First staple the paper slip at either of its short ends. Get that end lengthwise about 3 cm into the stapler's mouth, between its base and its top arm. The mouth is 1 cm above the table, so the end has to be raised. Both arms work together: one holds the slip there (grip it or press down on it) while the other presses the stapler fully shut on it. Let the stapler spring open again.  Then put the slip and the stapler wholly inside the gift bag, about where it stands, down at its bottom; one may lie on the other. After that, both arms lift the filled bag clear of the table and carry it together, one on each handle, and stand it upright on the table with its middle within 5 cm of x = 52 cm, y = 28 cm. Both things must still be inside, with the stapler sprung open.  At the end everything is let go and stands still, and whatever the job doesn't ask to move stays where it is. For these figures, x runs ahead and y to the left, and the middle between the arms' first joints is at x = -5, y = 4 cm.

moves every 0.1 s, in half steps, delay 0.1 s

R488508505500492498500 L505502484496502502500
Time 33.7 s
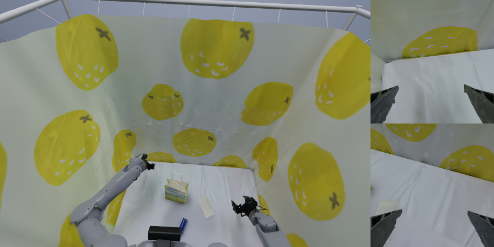C546 R597779355474558577595499533082e609701240 L446779410508582557598503482082e395733311

R475516508498482498500 L507506467492504503500
R459528513496472498490 L517512436485510507500
R453536516498466496491 L521520410479512510500e477464494
R447538518498462496489 L528520397477514510493e476454496
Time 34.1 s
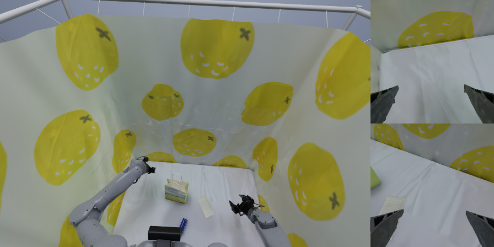C546 R591783357464559572589497546076e611702245 L449781400507587549597504478082e393732310

R447540516496462496493 L518514398477514514493
R447538518496464496490 L524514400479516512493
R447540518496464496493 L526516398479516512500
R445538518496462496491 L528518397477514512495e497462514
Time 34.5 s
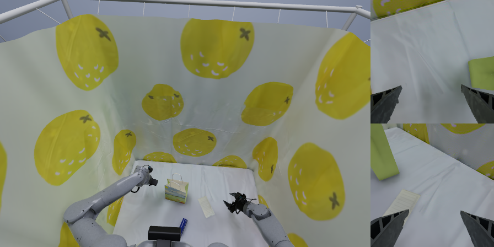C546 R581790360448562559573496568063e613706259 L454785378504595532594507467074e390726310

R445538516496462496493 L534516401479514510500e504460522
R445538518498464496490 L537516407481512510495
R447540518498464496493 L547520408483510507500
R445540516496462494491 L559524411484508505495
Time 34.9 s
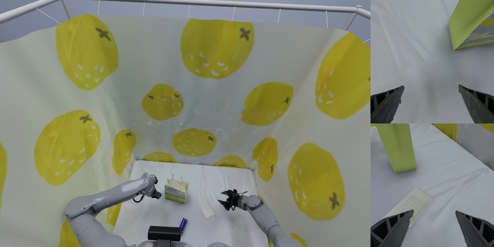C546 R571797363436564542552496585051e612710274 L462790357500599516591507458068e392721314

R445538516496462494493 L565524412484506503500e542488547
R445536516496462496490 L574528418488504503495e552484552
R447540516496462496493 L575526430492504503500
R445540516498462496491 L583528431492502501495
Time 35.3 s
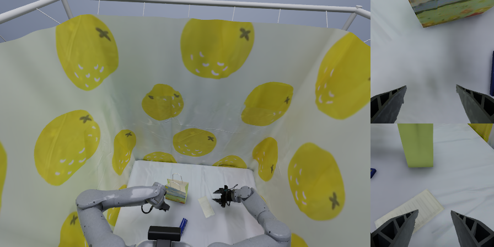C546 R561804366430568522527497596039e608715290 L475795340498600506590505456062e401721322

R445540516498462496494 L587530433494498498500
R445546516496464494494 L589530435494498498495e586504545
R445550516496464494500 L589530435494498498500e594494545
R453544512498470496500 L582530447498500500495
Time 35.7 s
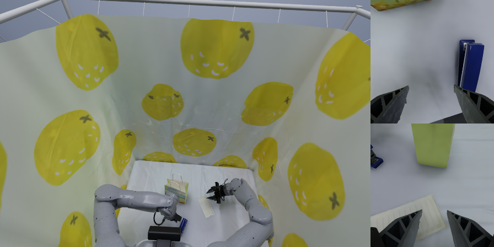C546 R551812370429570502501498600030e598721306 L493801326499600501591502458056e416725330

R463538509498478498500 L582534443496498498500
R480522504498488498500 L559532457e572502516
R490510501 L536528473e553480516
L512514497
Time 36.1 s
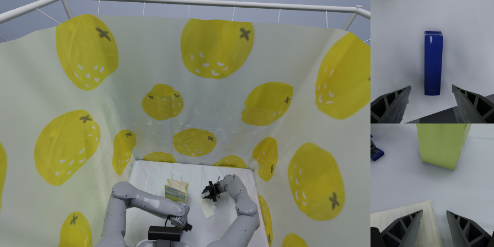C546 R545818371430571492488499599029e588727315 L507807316500600499592499460052e432727335

L504504500
hold
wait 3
R498512500 L498510502500502500500
R494522500 L496520504
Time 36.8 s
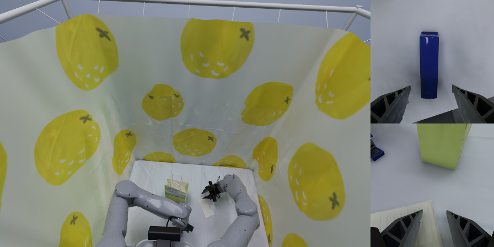C546 R545819371430571492488499599029e588727315 L509808316500600500591500459052e435725336

R492524499500502502500 L496530504500504500500e510486505
R494520498 L496536504e515482507
R498512500 L495534506
R494502502 L496532504
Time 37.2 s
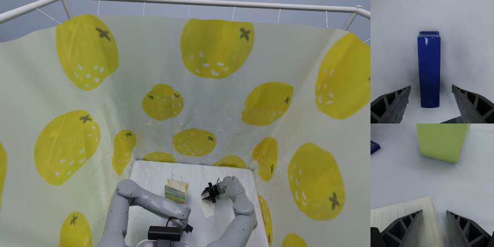C546 R545823371430571493489499599029e586730315 L508814317500600499590500457052e436724337

R494498502 L498528498500500502494
R496498500 L498526498500500502494
R496498500 L502516498
L500506498e504492502
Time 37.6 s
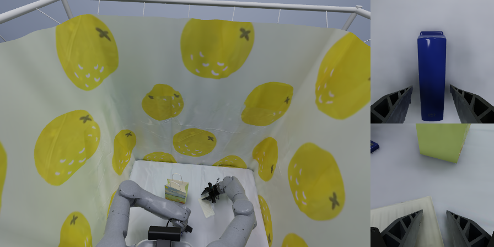C546 R545823371430571493489499599029e585730315 L508819317499600500591501458046e437726336

Le502490504
hold
hold
hold
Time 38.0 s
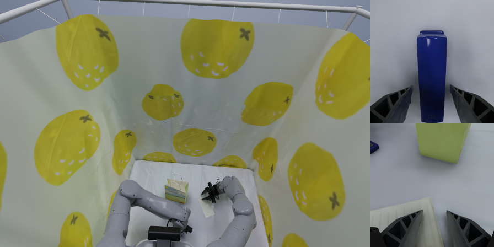C546 R544823371430571493489499599029e585730316 L508820317499600500591501458046e438725337

R500504502
R500508502
R500508498
R498508498
R500510498
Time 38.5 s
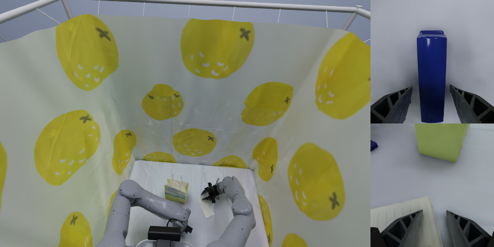C546 R545824371430571493489499599029e584731316 L508820317499600500591501458046e438725337

R498510498
R498510498 Le504488504
R498512498 Le504486504
R500500500 L500500500
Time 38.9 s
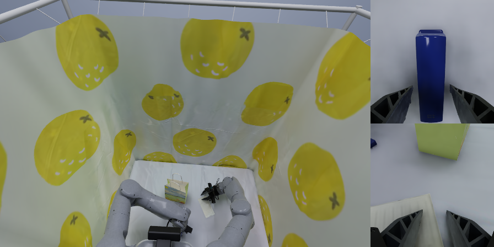C546 R545826371430571493489499599029e583732316 L508820317499600500591501458046e439724337

R500500500 L500500500
hold
hold
R502502498500500500471 L500500500500500500468
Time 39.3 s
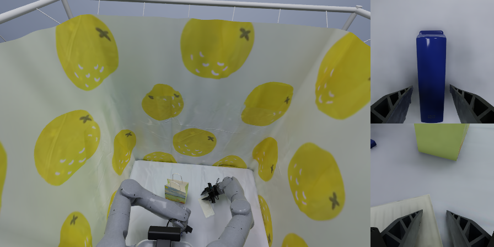C546 R544825371430571493489499599029e583733316 L508820317499600500591501458046e439724337

R502502498500500500471 L500500500500500500468
R502502500500500500485 L500500500500500500482
R502502498500500500489 L500500500500500500486
R500502498500500500490 L500500500500500500486
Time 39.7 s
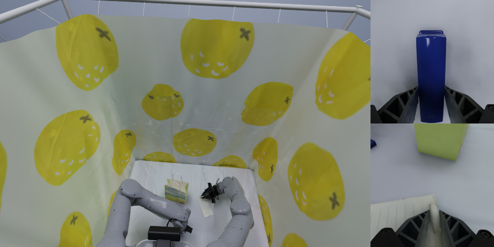C546 R545825372429570493489499599011e583733316 L508820317499600500590501457029e439724337

R500502498500500500490 L500500500500500500486
hold
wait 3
R503492486500506500490 L502488504500506500490
R504482474500512500490 L507476507500512500490
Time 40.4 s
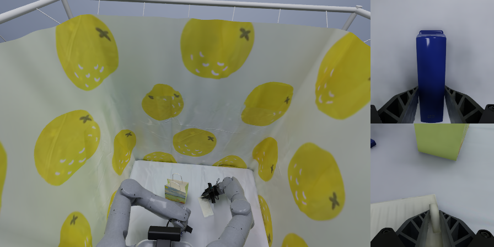C546 R544825371429571494490498599011e585732315 L508820317499600500590501457029e439723337

R510482445498524500490 L515478517502522500490
R515486435500536500491 L520486522502532500490
R520490420498538500491 L522492528502534498490
R518490420500538500491 L520496528502532500490
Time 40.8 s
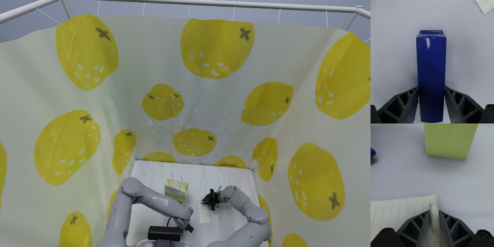C546 R545824360430571507509499600010e599724302 L511816320499600500581501441029e442720338

R516492420500538502491 L518500527502532500490
R515494418498538502491 L520500526500534500490
R515496418498538500491 L518504527500534500490
R515496418498538500491 L520508526502532500490
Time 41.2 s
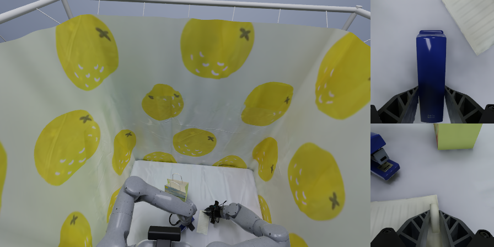C546 R548823345435571527536498593010e609717284 L515816324499600500563500422029e446718339

R513484435498534500491 L511516517502520502490
R508470453498532500491 L507522509502510500490
R503460486500520502491 L502516502
R500460504498510502491 L500506500
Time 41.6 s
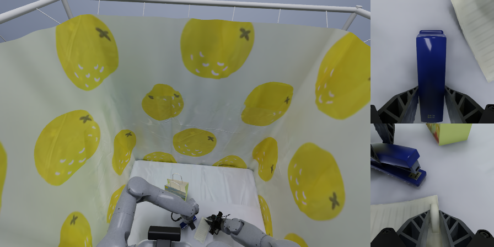C546 R549820333442571540556499583010e613712270 L517819328500600501552501415029e449718338

R501474518
R501486514 Le506492502
R502496506 Le506492502
R502496506
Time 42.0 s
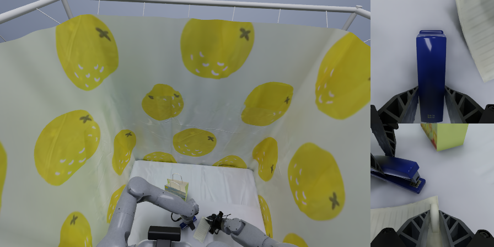C546 R549816334443571541559500581010e613710267 L517820327500600501552501415029e449718338

R500496506
R500496506
R500498506
hold
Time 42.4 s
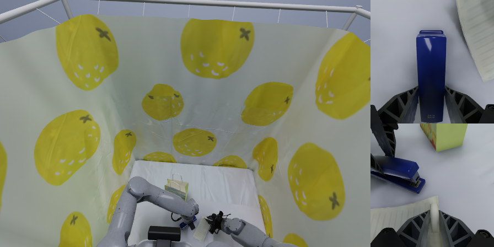C546 R549816334443571541559500581010e613710267 L517820328499600501552501415029e449718338

hold
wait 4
R487500507500494500491 L500500500498500500514
R473500516500488500491 L500500500498500500513
R458498527502484500491 L500500500500500502509
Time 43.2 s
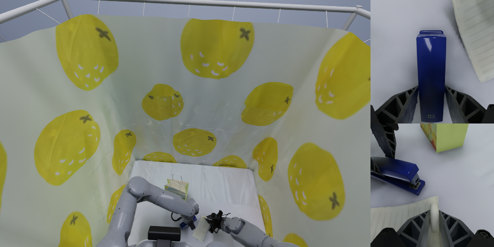C546 R548816336442571540557500582010e613710269 L517820328500600500552501415036e449718338

R452498532502484500491
R473498544500500500491 L496484498
R500500554500516500491 L492470497e495464506
R518500549502526500491 L498454500500500498490e496454506
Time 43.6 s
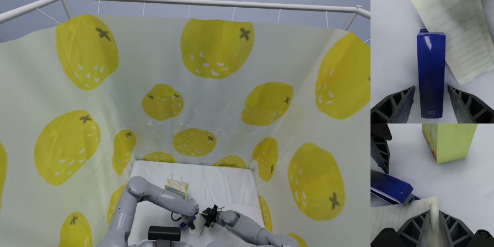C546 R542815344441571539555500584010e612713275 L517818327499600500552501415041e450716339

R523500542500532500491 L502448504502502500490
R524502522498534500491 L517468513502500500486
R523502510500536500491 L528492518500500500491
R524504500498538500491 L532502518498500500487
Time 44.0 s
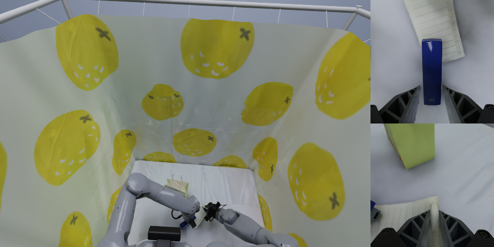C546 R547815352453571553574499568009e612714276 L518810329499600501552501415025e450710339

R524504498498538500491 L533504515498500500491
R520504494498530500492 L533504515500500500489
R513504493498522500492 L533504515500500500492e536494495
R507504493498512500492 L529504514498500500488e534490495
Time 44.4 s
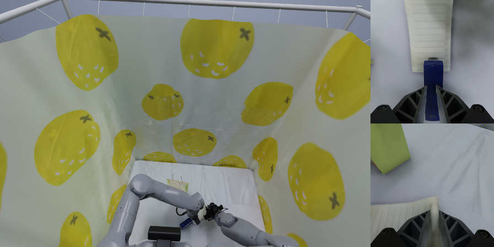C546 R552815354468571563588499547009e612714274 L525811333500600500552501415009e456711339

R499504492 L523502516500500500493
R500504494 L513502509
R500502496 L504502500
R500502496
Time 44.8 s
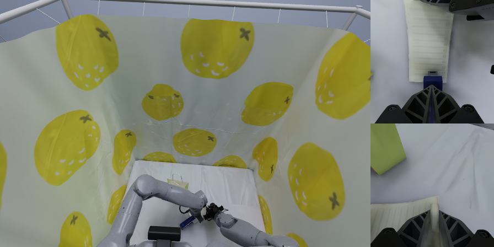C546 R553815353470571563590499544009e612714274 L529811335500600500552500415000e460710338

R500502496
R502502496
hold
hold
hold
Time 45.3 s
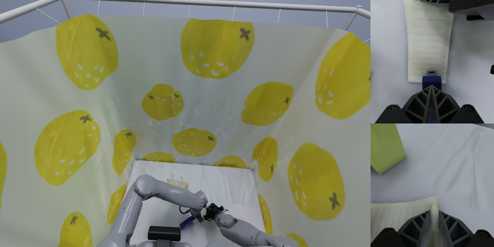C546 R553816353470571563590499544009e612714274 L529811335500600500552500415000e460710338

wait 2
L500502500
L500506500
L500508500
L500508502
L500508502e510490499
L498508500e512488499
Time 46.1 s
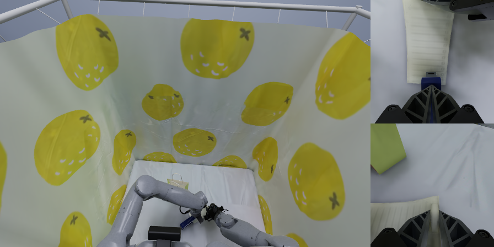C546 R553816353470572563590500544009e612714274 L529813335500600500552500415000e461711338

L500500500
hold
hold
hold
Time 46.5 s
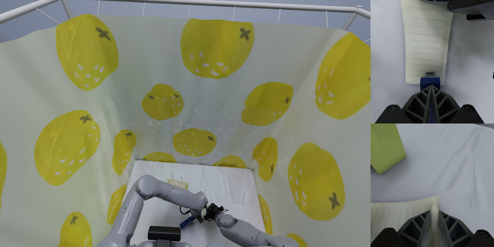C546 R553816353470572563590499544009e612714274 L529813335500600500552500415000e462709337

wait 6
L496506498
L492512497
L490518495
L490522495
L490520495
L490522495
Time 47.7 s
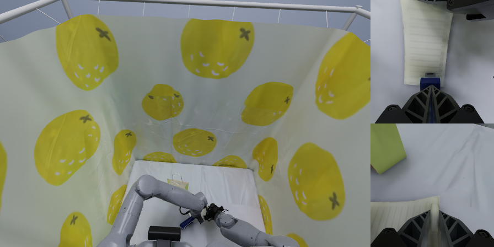C546 R553816353470572563590499544009e612714274 L529813335501600501552500414000e462709337

L490526495e508504497
L490526495e508502497
L488522495
L490522495
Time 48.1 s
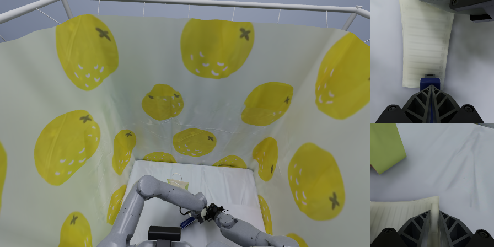C546 R553816353470572563590499544009e612714274 L530815335502600501552500415000e463709337

L488522495
L488520495
L487518493
L500500500500500500500
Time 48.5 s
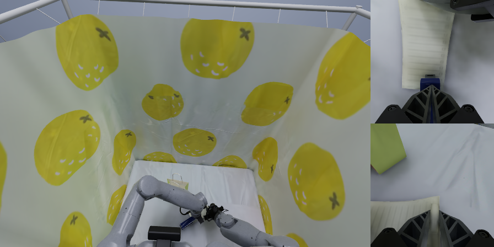C546 R553816353470572563590499544009e612714274 L530816335501600501552500415000e463709337

hold
L496492498
L492488497
L492484497
L492484497
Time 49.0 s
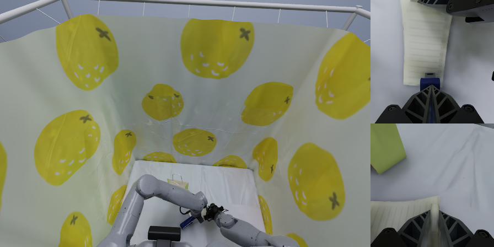C546 R553816353470572563590499544009e612714274 L530813335501600501552500415000e462707337

L498476500
L504482504
L502492502
hold
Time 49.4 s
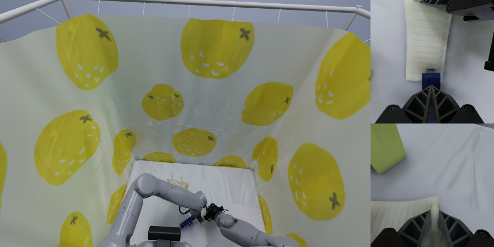C546 R553816353470572563590499544009e612714274 L529810334501600501552500415000e461705338

hold
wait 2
R500500498 L504502502
R502500494 L506508502498500504500
R501500492 L506514502
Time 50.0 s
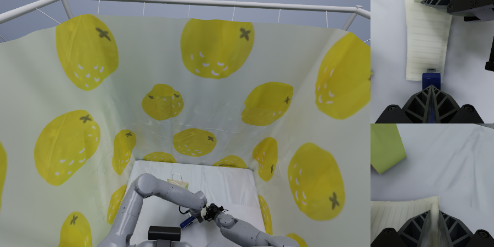C546 R553816352469571563590499544009e612714274 L529810335501600501552500415000e461705338

R503500492 L504516500
R502500496 L498516496
L493516493
L494516495
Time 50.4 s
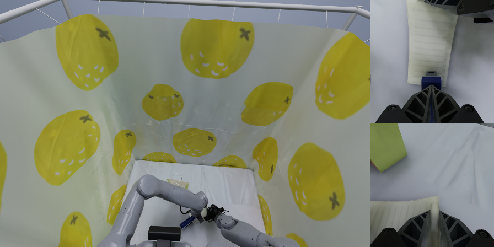C546 R553816351470572563590499544009e612713273 L529813335499600500552501415000e463707337

L494518495
L494516495
L494520495
L494524495
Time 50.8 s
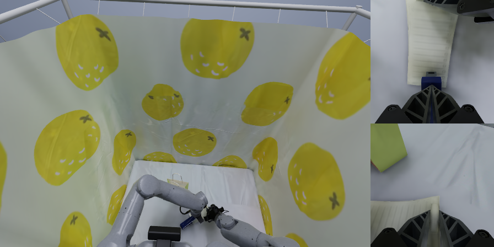C546 R553816351470572563590500544009e612713273 L529813335500600501552501414000e463708337

L494524495
L494524495e508504497
L494524495e508504497
L491522493
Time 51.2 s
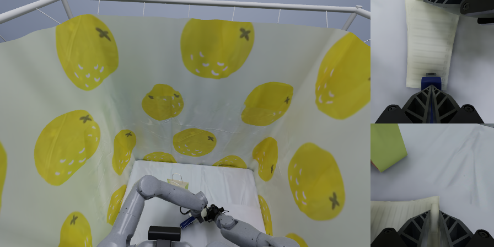C546 R553816351470572563590500544009e612713273 L530815335500600500552500415000e464708337

L491520493
L491518493
L491518493
L491516493
L491516493
L491516493
L491516493
L491516493
L491516493
L491518493
L491518493
L491518493
L489518493
L489518493
L491516493
L491516493
L489516493
L489516493
L491516493
L491518493
L489520493
L489520493
L500500500500500500500
hold
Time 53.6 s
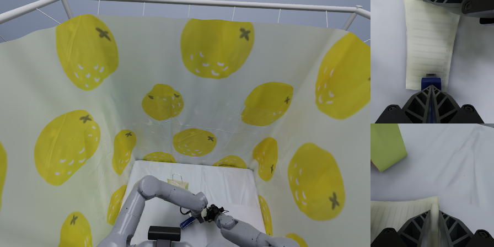C546 R553816351470572563590499544009e612713273 L530816335500600501552500415000e464708337

L498494498
L492490497
L490486497
L490486497
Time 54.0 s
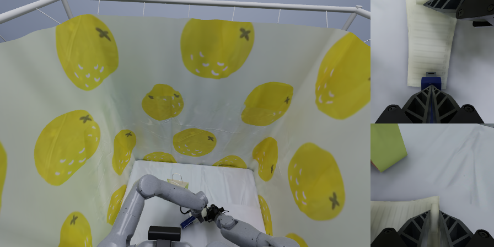C546 R553816351470572563590499544009e612713273 L530813335500600500552500415000e464706337

L496476500
L502484502
L502494502
hold
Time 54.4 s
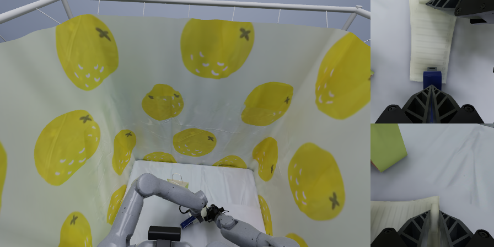C546 R553816351470572563590499544009e612713273 L529810335500600501552500415000e462704337

hold
R511496509500496500492 L494498495504500494514
R519490516500492500492 L487494489507500487507
R543476535502490500492 L479494484512500479510
R554466544502486500492 L474494482516500475507
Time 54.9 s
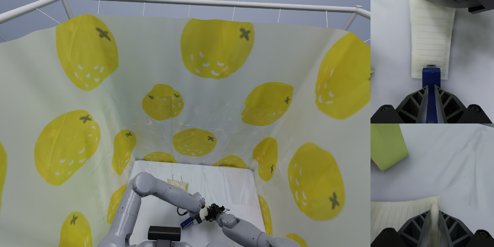C546 R555815352465572560587501549009e613712272 L528809334507600505552501415008e457703338

R550450544504480498492 L468500478514500475518
R535438539504478498492 L468502480514500473514
R523428532504478498492 L468504478514500473520
R512422525504476498492 L470508476514500475514
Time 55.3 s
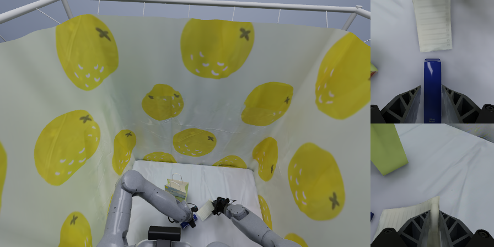C546 R561805359456572554578501563009e613709269 L523808331528594518552501415029e443703340

R508436519504482500492 L470508478514500475520
R509452517504488500492 L470508476514500473514
R507476507502494500492 L472508480510500479514
R507488507 L476510480507500487508
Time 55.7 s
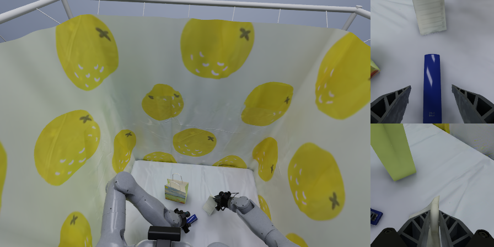C546 R561795361449571549569500572009e613707267 L519809329546584529552501415053e433707339

R504498502 L489506491504500494500e480518496
R504498504 L493506493e488512497
R504498502
R502498502
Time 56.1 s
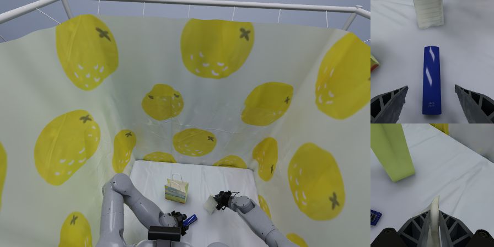C546 R562794361449571549569500572009e613707266 L516810327549581531552501415059e429709338

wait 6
R491496489 L498502498503500492500
R482492477 L496506496509500485500
R473488466 L485516491511498481500
R469488460 L483516489514500477500
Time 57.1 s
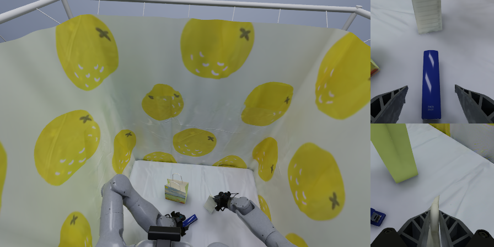C546 R559792359449571549569499572009e613707264 L517809327557575535552500414059e427712337

R471490462 L479520488514500475500
R475494466 L479522490514498475500
R486494479 L477524492514498477500
R495492490498498500492 L479524492516498475500
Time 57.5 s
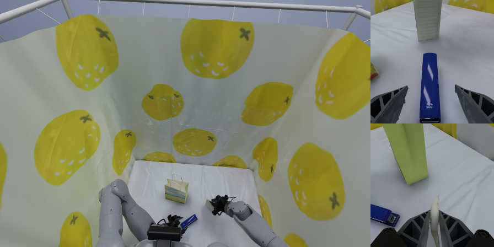C546 R554790353449571549569499572009e613705259 L515811326571556542551500414059e423721334

R496474500498494498492 L481526493516498475500
R491458507500492498492 L481530491514498475500
R483434513502488500492 L488534495514498477500e485568463
R481422514502482500492 L490544497512498479500
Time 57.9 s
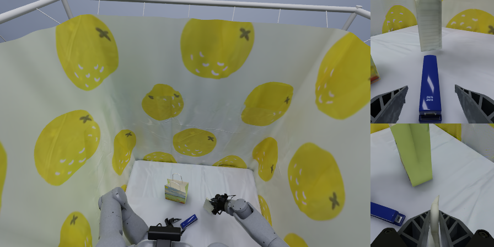C546 R552784352447572545566500575009e613705258 L513814324581534548551500414059e421733329

R474406520504478502492 L496540502509498483500
R468398525504478502492 L498536502507498489500
R460396531504476502492 L502516502505500494490e490528475
R453396534504474502492 L500508500502500498490e482514481
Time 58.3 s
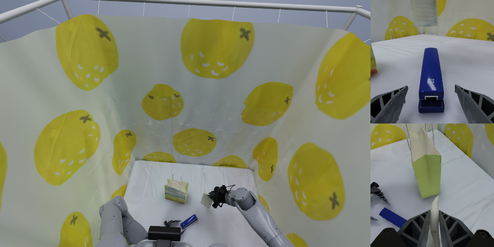C546 R547765355440571537553501585009e613705261 L513821324584522550551500414057e420744323

R447400538506476504492 L496502504500498500460
R445404539506476505492 L498502502500500500464
R437414537504478504492 L500500500500500500479
R431422540504480504492 L500500500500498500485
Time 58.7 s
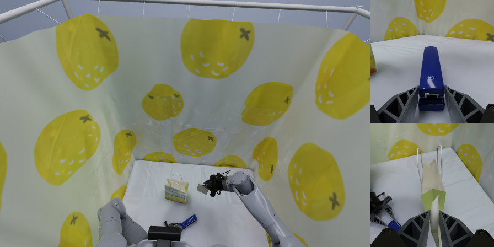C546 R537746362433569527538501592009e613705274 L512821324584521550551500414030e418746321

R421438535504484504492 L500500502500498502485e485504489
R418452533502488504492 L500500500500500500485e483504487
R410470525502490502492 L498484500496500504490
R406482524502494502492 L500468500495500510490
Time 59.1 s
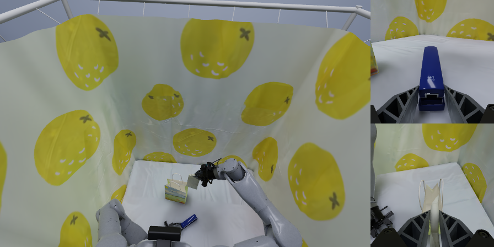C546 R522734369429566522530500595009e609703289 L512821324583522551552500415030e416744320

R411506515 L500438506489500519490
R421526514 L501416510484502525490
R438552507 L501406516484504525490
R452570502 L498414520484504527490e461396515
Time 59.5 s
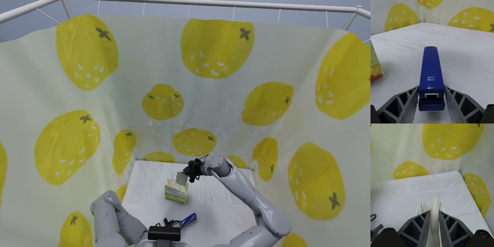C546 R506736373428565522528498596009e604704300 L511811325578541548552500415030e412731326

R474592498 L496420524484504527490e462400505
R488606495 L496418528486502525490
R499618492 L496418530486502527490
R503620492 L498418528486504525490
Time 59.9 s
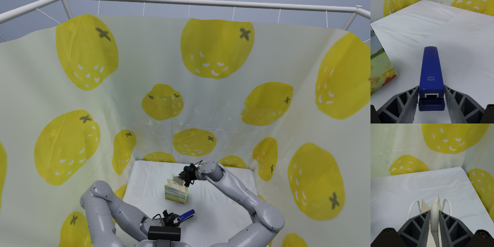C546 R501753374427565522528498596009e602709303 L507798329565565539551500414030e406710328

R505610492 L500416530488506525490
R505600492 L498418530486506527490
R504578494 L498416530488506525490
R502564494 L497418532488506525490e509432487
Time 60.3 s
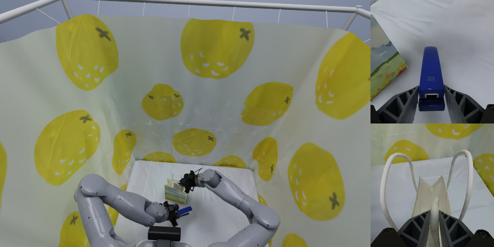C546 R502773373428565522528499596009e601715304 L504785333548583527549500413030e407691327

R500540496 L491422533488508527490
R500526496 L487422537488510527490
R500512498500500498514 L475424540490514525490
R500508496500500498509 L465424541492516525490
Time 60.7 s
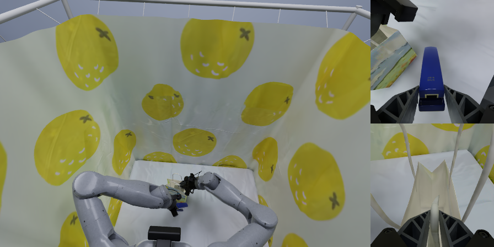C546 R503780373428566521528499596010e600717304 L499772338529595515543501410030e410678325

R498504496500498500505 L453430540492520523490
R498504498 L445434541494524521490e515432463
R508490495498504500500 L435444541493524519490e524408448
R517476493500506500500 L418444547498530522490e516426451
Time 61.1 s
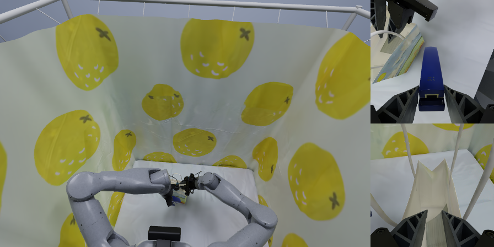C546 R503780373428566521528500596017e601716303 L489760345514599505528501404030e411668320

R540442493502514502500 L416444551496532520490e513446461
R555418491502522504500 L418446551496532520490
R565412485504530504500 L433454566498532520490
R568416476504534504500 L458462574499530518490e562464495
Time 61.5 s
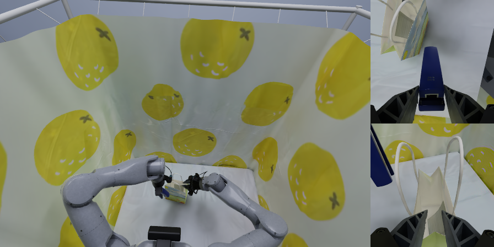C546 R510768370430565530539500592017e606712294 L474751356501600501503501400030e417657313

R566424469504536504509 L481474582499530516490e574482516
R564428469504538504509 L493480591501530516490
R548446474504528504507 L526490576501526514490
R537462483504520502500 L553496558499522512490
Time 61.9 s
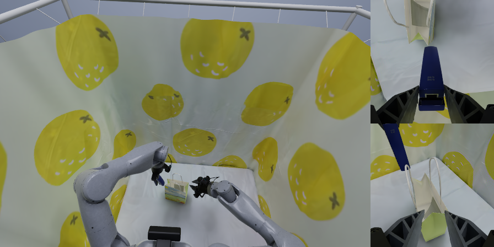C546 R522753365438562548561500579026e613707275 L470746373489599504480502402030e431654316

R519482492502510500500 L574502520499514508490
R508492497 L580506492500506504490
L582506475498502502490
L580504475498500502490
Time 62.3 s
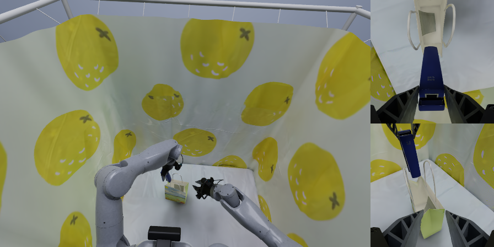C546 R526750363441561552566499575027e613706268 L483746378483598506471501404030e445657321

L566504479
L551504480498500502490
L527502488
L513500489
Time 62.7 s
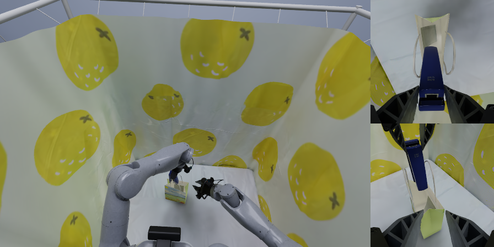C546 R526750363441561553566499575027e613705268 L494747375481598507470501405030e454658321

L504498494
L501500492
L503500492
L503500492
L502500494
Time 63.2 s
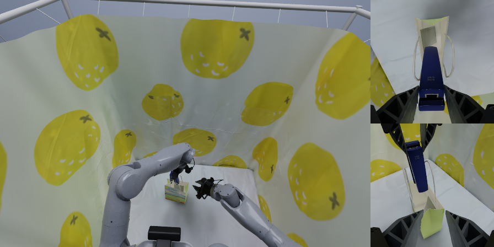C546 R526750363441561553566499575027e613705268 L495747375481598507470501405030e454658322

hold
hold
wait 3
L502512500500510498490
L506526500498520496490
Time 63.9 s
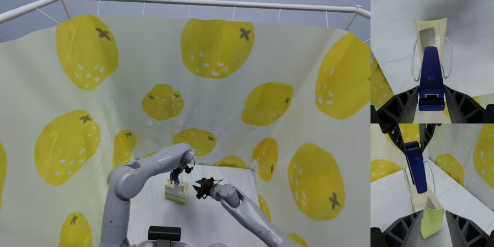C546 R526750363441561553566499575027e613705268 L496747374482598506469500405030e454659322

L506534500498530496490
L506536500498536496490
L504530498498538496490
L504524500498538498490
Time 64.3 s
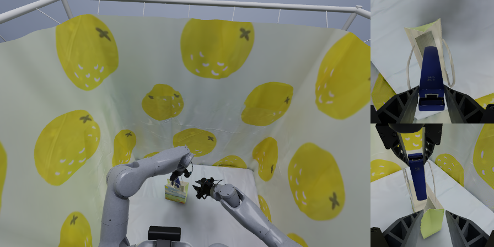C546 R526750363441561553566499575027e613705268 L497754374486599509449500414030e452660323

L504518502500538498490
L504518502500538498490
L502516500500538500490
L504514500500538500490
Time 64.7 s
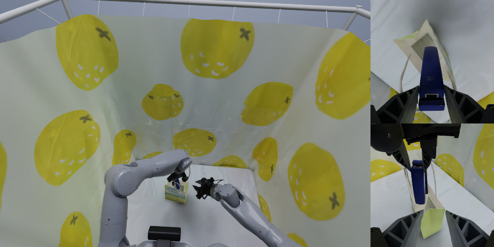C546 R526750363441561553566499575027e613705268 L497758375490599512426500432030e450661324

L504510500500536500490
L504510502500536500490
L506510500500538500490
L506510500500538500490
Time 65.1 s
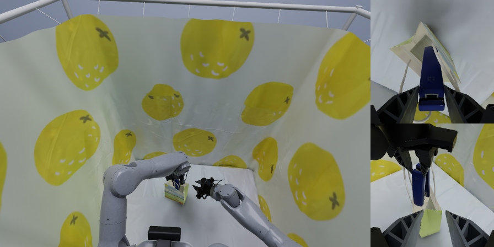C546 R526750363441561553566499575027e613705268 L498760375493599514410500456030e448661324

L504510500500538500490
L504510500500538500490
L504510498500538500490
L504512498500536500490
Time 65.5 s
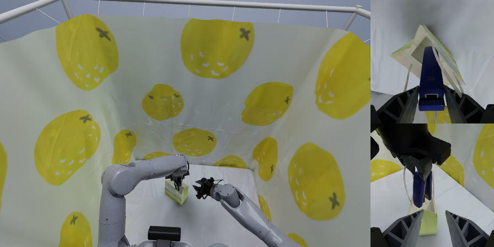C546 R526750363441561553566499575027e613705268 L500762375497599516401500483030e446661325

L504516498500536500490
L506520498500538500490
L508534495498536500490
L510548495498534500490
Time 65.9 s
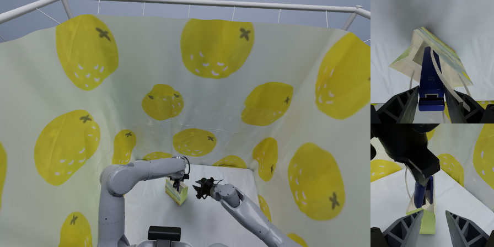C546 R526750363441561553566499575027e613705268 L501765375502598517401500511030e445662326

L506564496500522500490
L504572494500512500490
L498570494500504500490
L494564498502498500490
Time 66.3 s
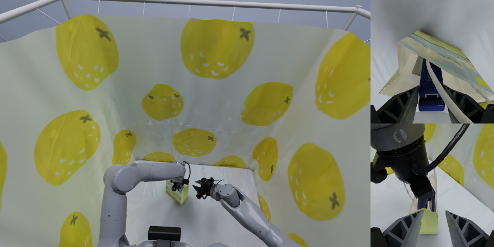C546 R526750363441561553566499575027e613705268 L503777375505598518403500525030e446668329

L494556498
L496552494
L496544498
L496538498
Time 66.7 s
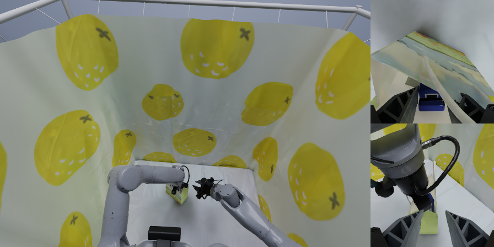C546 R526750363441561553566499575027e613705268 L502788375505598519403500525030e447673332

L498522500
L500508500
hold
hold
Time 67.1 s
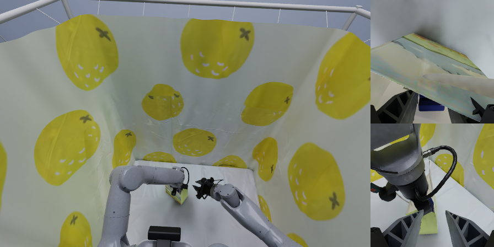C546 R526750363441561553566499575027e613705268 L502791375505598519403500525030e448676333

hold
hold
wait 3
L498500500500500500514
L498500500500500500507
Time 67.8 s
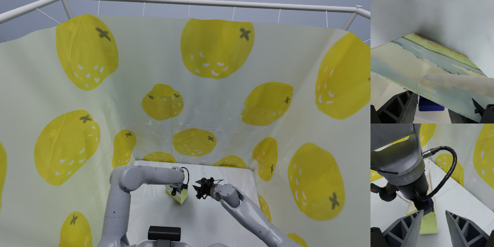C546 R526750363441561553566499575027e613705268 L502792375505598519403500525031e448676333

hold
hold
hold
hold
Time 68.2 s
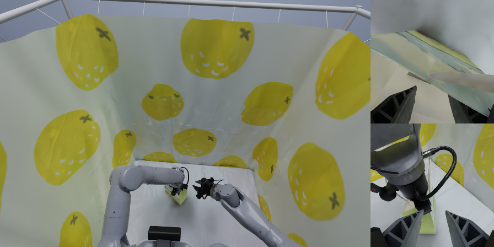C546 R526750363441561553566499575027e613705268 L502792375505598519403500525037e448676333

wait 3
L502486500500502500500
L502474500500504500500
L502456502500506500500
L500446502500508500500
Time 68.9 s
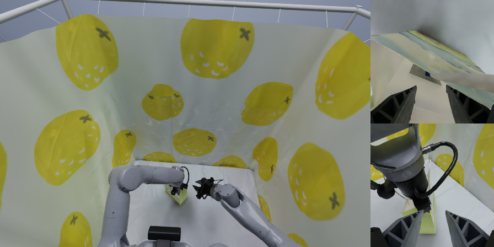C546 R526750363441561553566499575027e613705268 L502788375505598518404500527037e447674332

L502440506502508498500
L502440506502506500500
L502450504502506500500
L502460502
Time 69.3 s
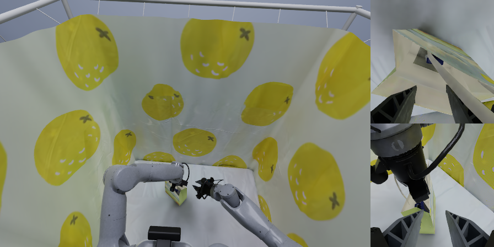C546 R526750363441561553566499575027e613705268 L502777375506598518405500532037e445668329

L500480500
L502492500
hold
hold
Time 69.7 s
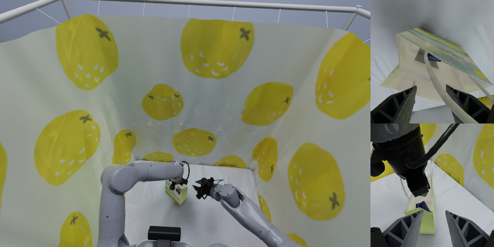C546 R526750363441561553566499575027e613705268 L502774376507598519406500533037e444665328

L500484500
L500468500
L500434504498496498491
L498408506498492498491
L493404513493472493495
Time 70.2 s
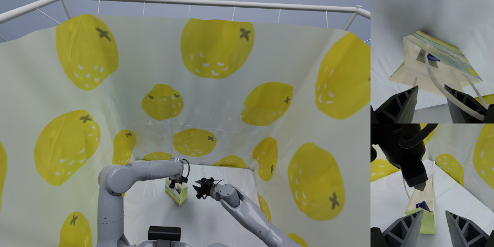C546 R526750363441561553566499575027e613705268 L501765375506599516405501531031e442662325

L487416507487456487500
L483442511485450485500
L485464515485448485500
L485484517483448487500
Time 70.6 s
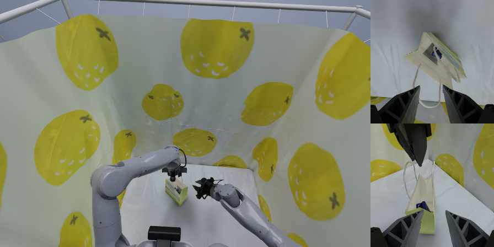C546 R526750363441561553566499575027e613705268 L499751375512599508401512499028e439657321

L487492517483448487500
L487498515481448487500
L487500515481450487500
R488504499498508498500 L487500517481450487500
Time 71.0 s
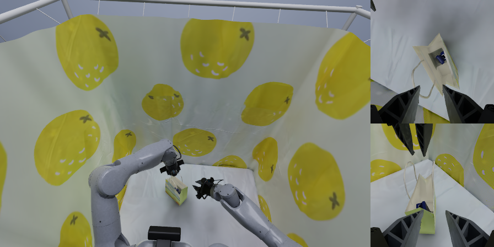C546 R526750363441561553566499575027e613706269 L497749378520598500410518460028e436659322

R478508496496516496500 L487500515481448486500
R455510488493520493500 L487502515483448485500
R447512484493526491500 L487502513481448487500
R434512481493524491500 L489508513481448487500
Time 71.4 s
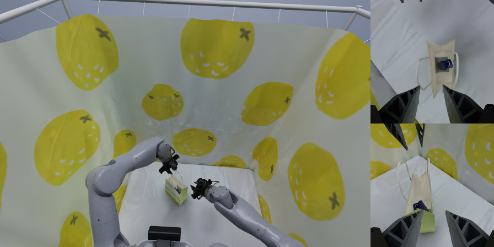C546 R522752363453566559578499563027e612707275 L495749381531595496434518427028e432662324

R434514481493524491500 L489514513481450487500
R432512481493526491500 L489520513481450486500
R430512480493524491500 L491522513481448486500e460528507
R428512480493522491500 L491524511481450487500
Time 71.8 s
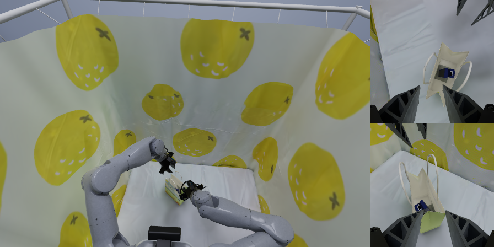C546 R513755361474572564591495542027e605710296 L493751384541591497469511406028e426665325

R428514482491524491500 L495524508481452486500
R439512485493518493500 L495518506485466489500
R447508486496512494500e418458577 L494512502492478495500
R471506490498506496500e455454540 L500506502496488498500
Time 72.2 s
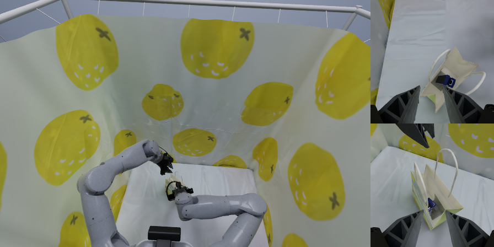C546 R502758357490577563596492525027e589711318 L492755385549587500499501400028e420670326

R490492503
hold
hold
hold
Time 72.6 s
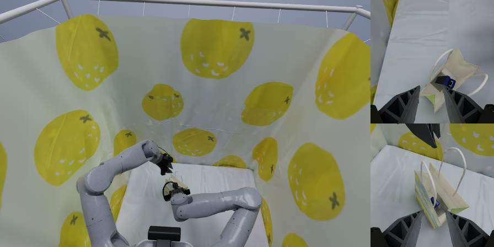C546 R500757357491576564597491524027e584706322 L492756385549587501502500400028e420670326

hold
R499514510 L506510502
R500526520 L512518501
R500536526e498482502 L518528501
R498540528e494474504 L522534502
R501528532 L522536502
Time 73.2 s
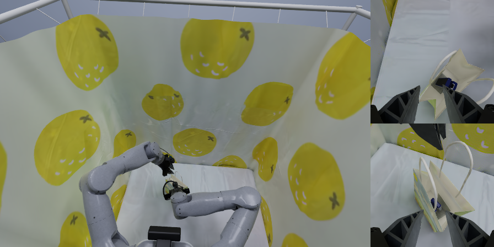C546 R499763361491577563597491524027e584706323 L494760386549587501502500400028e421672328

R498526524 L520534500
R499516512 L518530501
R498508502e494472502 L516524501
R498502500498500502473e494470502 L508512501502500498472
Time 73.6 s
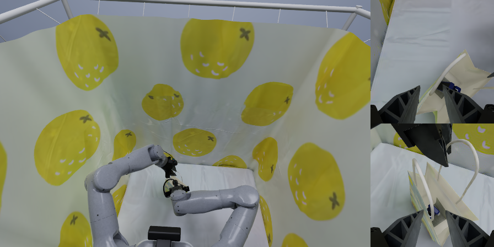C546 R499767365492577564597491524027e583704323 L498766386549587501502500400028e424675330

R500494504502500500473 L502504500502500498472
R500498502500500500487 L500500498500500500486
hold
hold
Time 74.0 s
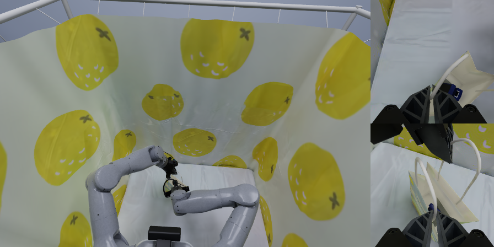C546 R499767365492577564597491524003e582701324 L499767386550587501502500400002e424676331

hold
hold
hold
hold
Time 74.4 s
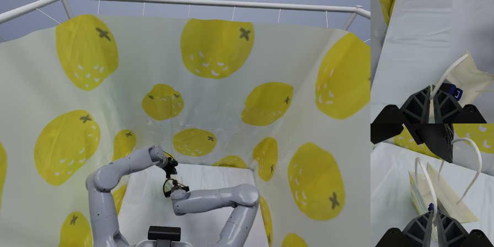C546 R499767365491577563597491524003e582701324 L499767386550587501502500400002e424676330

hold
R500492500 L500492500
R500482500 L500482500
R500462502 L498462502
R498448504e498448494 L498448504
R489446513504494500498e492440495 L487446515502494498498
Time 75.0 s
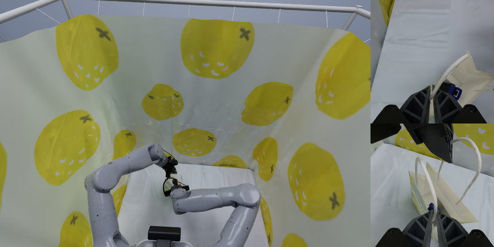C546 R499763365491578562597492524003e582698323 L498763385549587500502499400002e424674329

R480446522506490498498 L476448522502490498498
R464462531504486498498 L454462530502486498498
R451474538502482500498 L439476537502482500498
R438488547502478500498 L421488546502476498498
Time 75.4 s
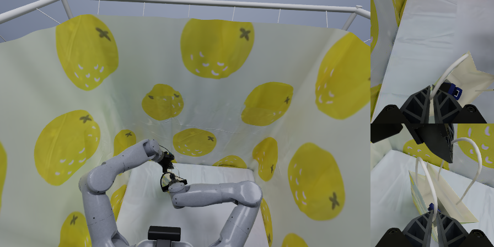C546 R494755369486577562594491532003e580690324 L491755390549587505509500400002e420671326

R428494554504474500498e458490521 L408492554502472498498
R417498561502470500498e448494526 L394496559502468498498
R413496569504468498498 L389496563502466498498e453524488
R409500572504468498498 L387496565502466498498e457528489
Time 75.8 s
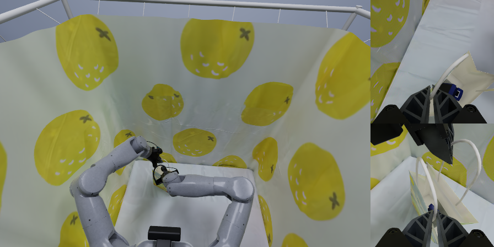C546 R478754381474576559585490551003e571689328 L472754401547587516530501404002e413672324

R409502570502468500498 L389498563502466498498
R413502563502470500498 L394500557502468500498
R419502561502474500498 L402500552502470498498
R430510552500478500498 L415508543502474498498
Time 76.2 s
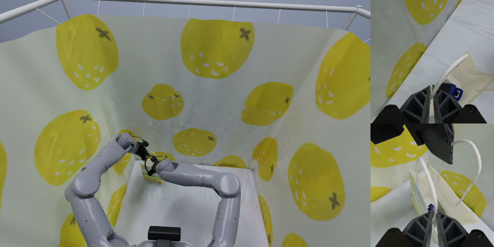C546 R460753395460575553571489569003e559691333 L450753413543586528551502414002e407677323

R439518543500482498498 L429514536502478500498
R456528530502486498498 L448528526500484500498
R466538521502490500498 L461536519500488500498
R481546510 L479544512502494500498
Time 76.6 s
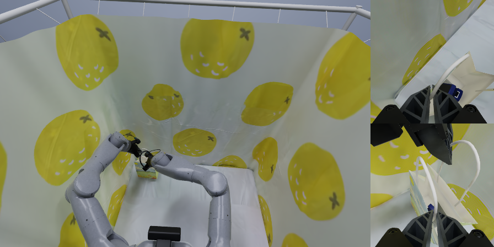C546 R450757404454575548562488578003e547694335 L437757420539586534562503422002e406681323

R490548503 L488544505
R496540500 L494538500
R498530498 L496528502
R498522498 L498518504
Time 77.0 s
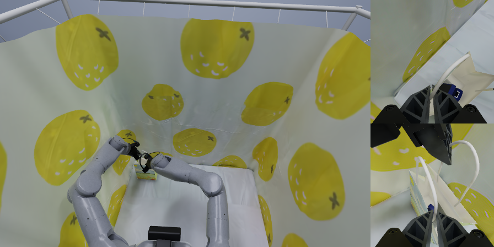C546 R448765405453575547561488579003e544698336 L435765420538586535564503423002e405685325

R498518500 L498516502
R500510500 L500508502
R500506498
R500504498
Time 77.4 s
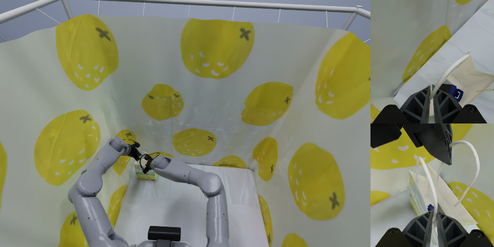C546 R448767405453575548561488578003e544700336 L435767421538585535564503423002e405686325

R500504498
R500504498
R500504498
R500504498
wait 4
R500500500500498500524 L498500500500500500524
R500500500500498500524 L498500500500500500524
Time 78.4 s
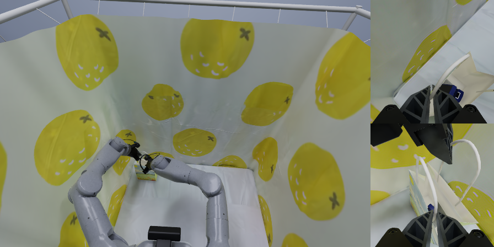C546 R448768405453575547561488579006e544700336 L435768421538585535564503423006e405686325

R500498502500500500516 L500500500500500500516
hold
hold
hold
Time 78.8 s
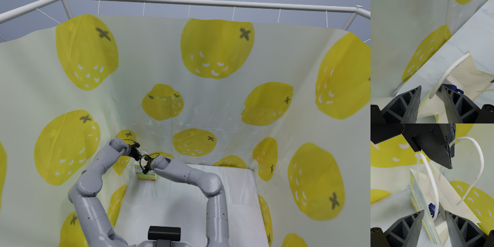C546 R448768405453575547560488579025e544700336 L435768421538585535564503423025e405686325

hold
R506490496 L494484496
R509482489 L487472489
R523464482 L480448474
R532450473 L479434460
R538442473 L487440465
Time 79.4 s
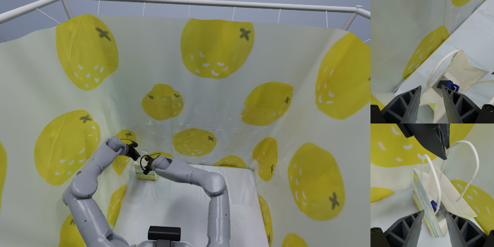C546 R450764401453575547560488579026e548697335 L432761417538586535564503423025e402682321

R538442471 L496460470
R530456479 L499482484
R521468488 L498494496
R512486495
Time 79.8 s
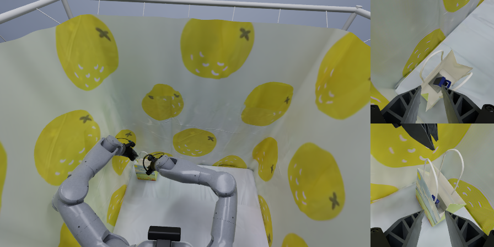C546 R456754396453575547560488579026e557691333 L431754412539585535564503423025e398678315

R504494500
hold
hold
hold
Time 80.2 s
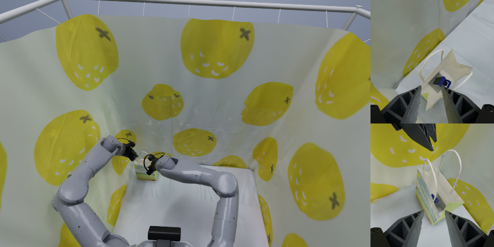C546 R457753395453575547560488579026e558691333 L431754412539585535564503423025e398678315

hold
hold
hold
hold
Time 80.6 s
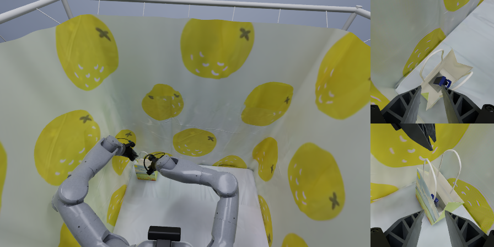C546 R457753395453575547560488579026e558691333 L431754412538585535564503423025e398678315

hold
hold
hold
hold
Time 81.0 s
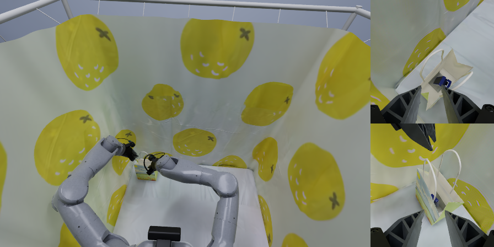C546 R457753395453575547560488579026e558691333 L431754412538585535564503423025e398678315

hold
hold
hold
hold
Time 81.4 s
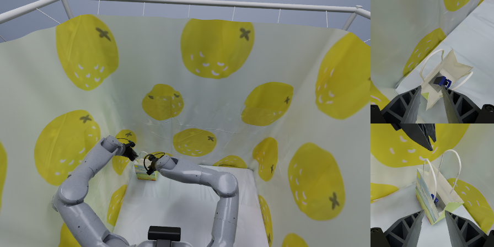C546 R457753395453575547560488579026e558691333 L431754412538585535564503423025e398678315

done
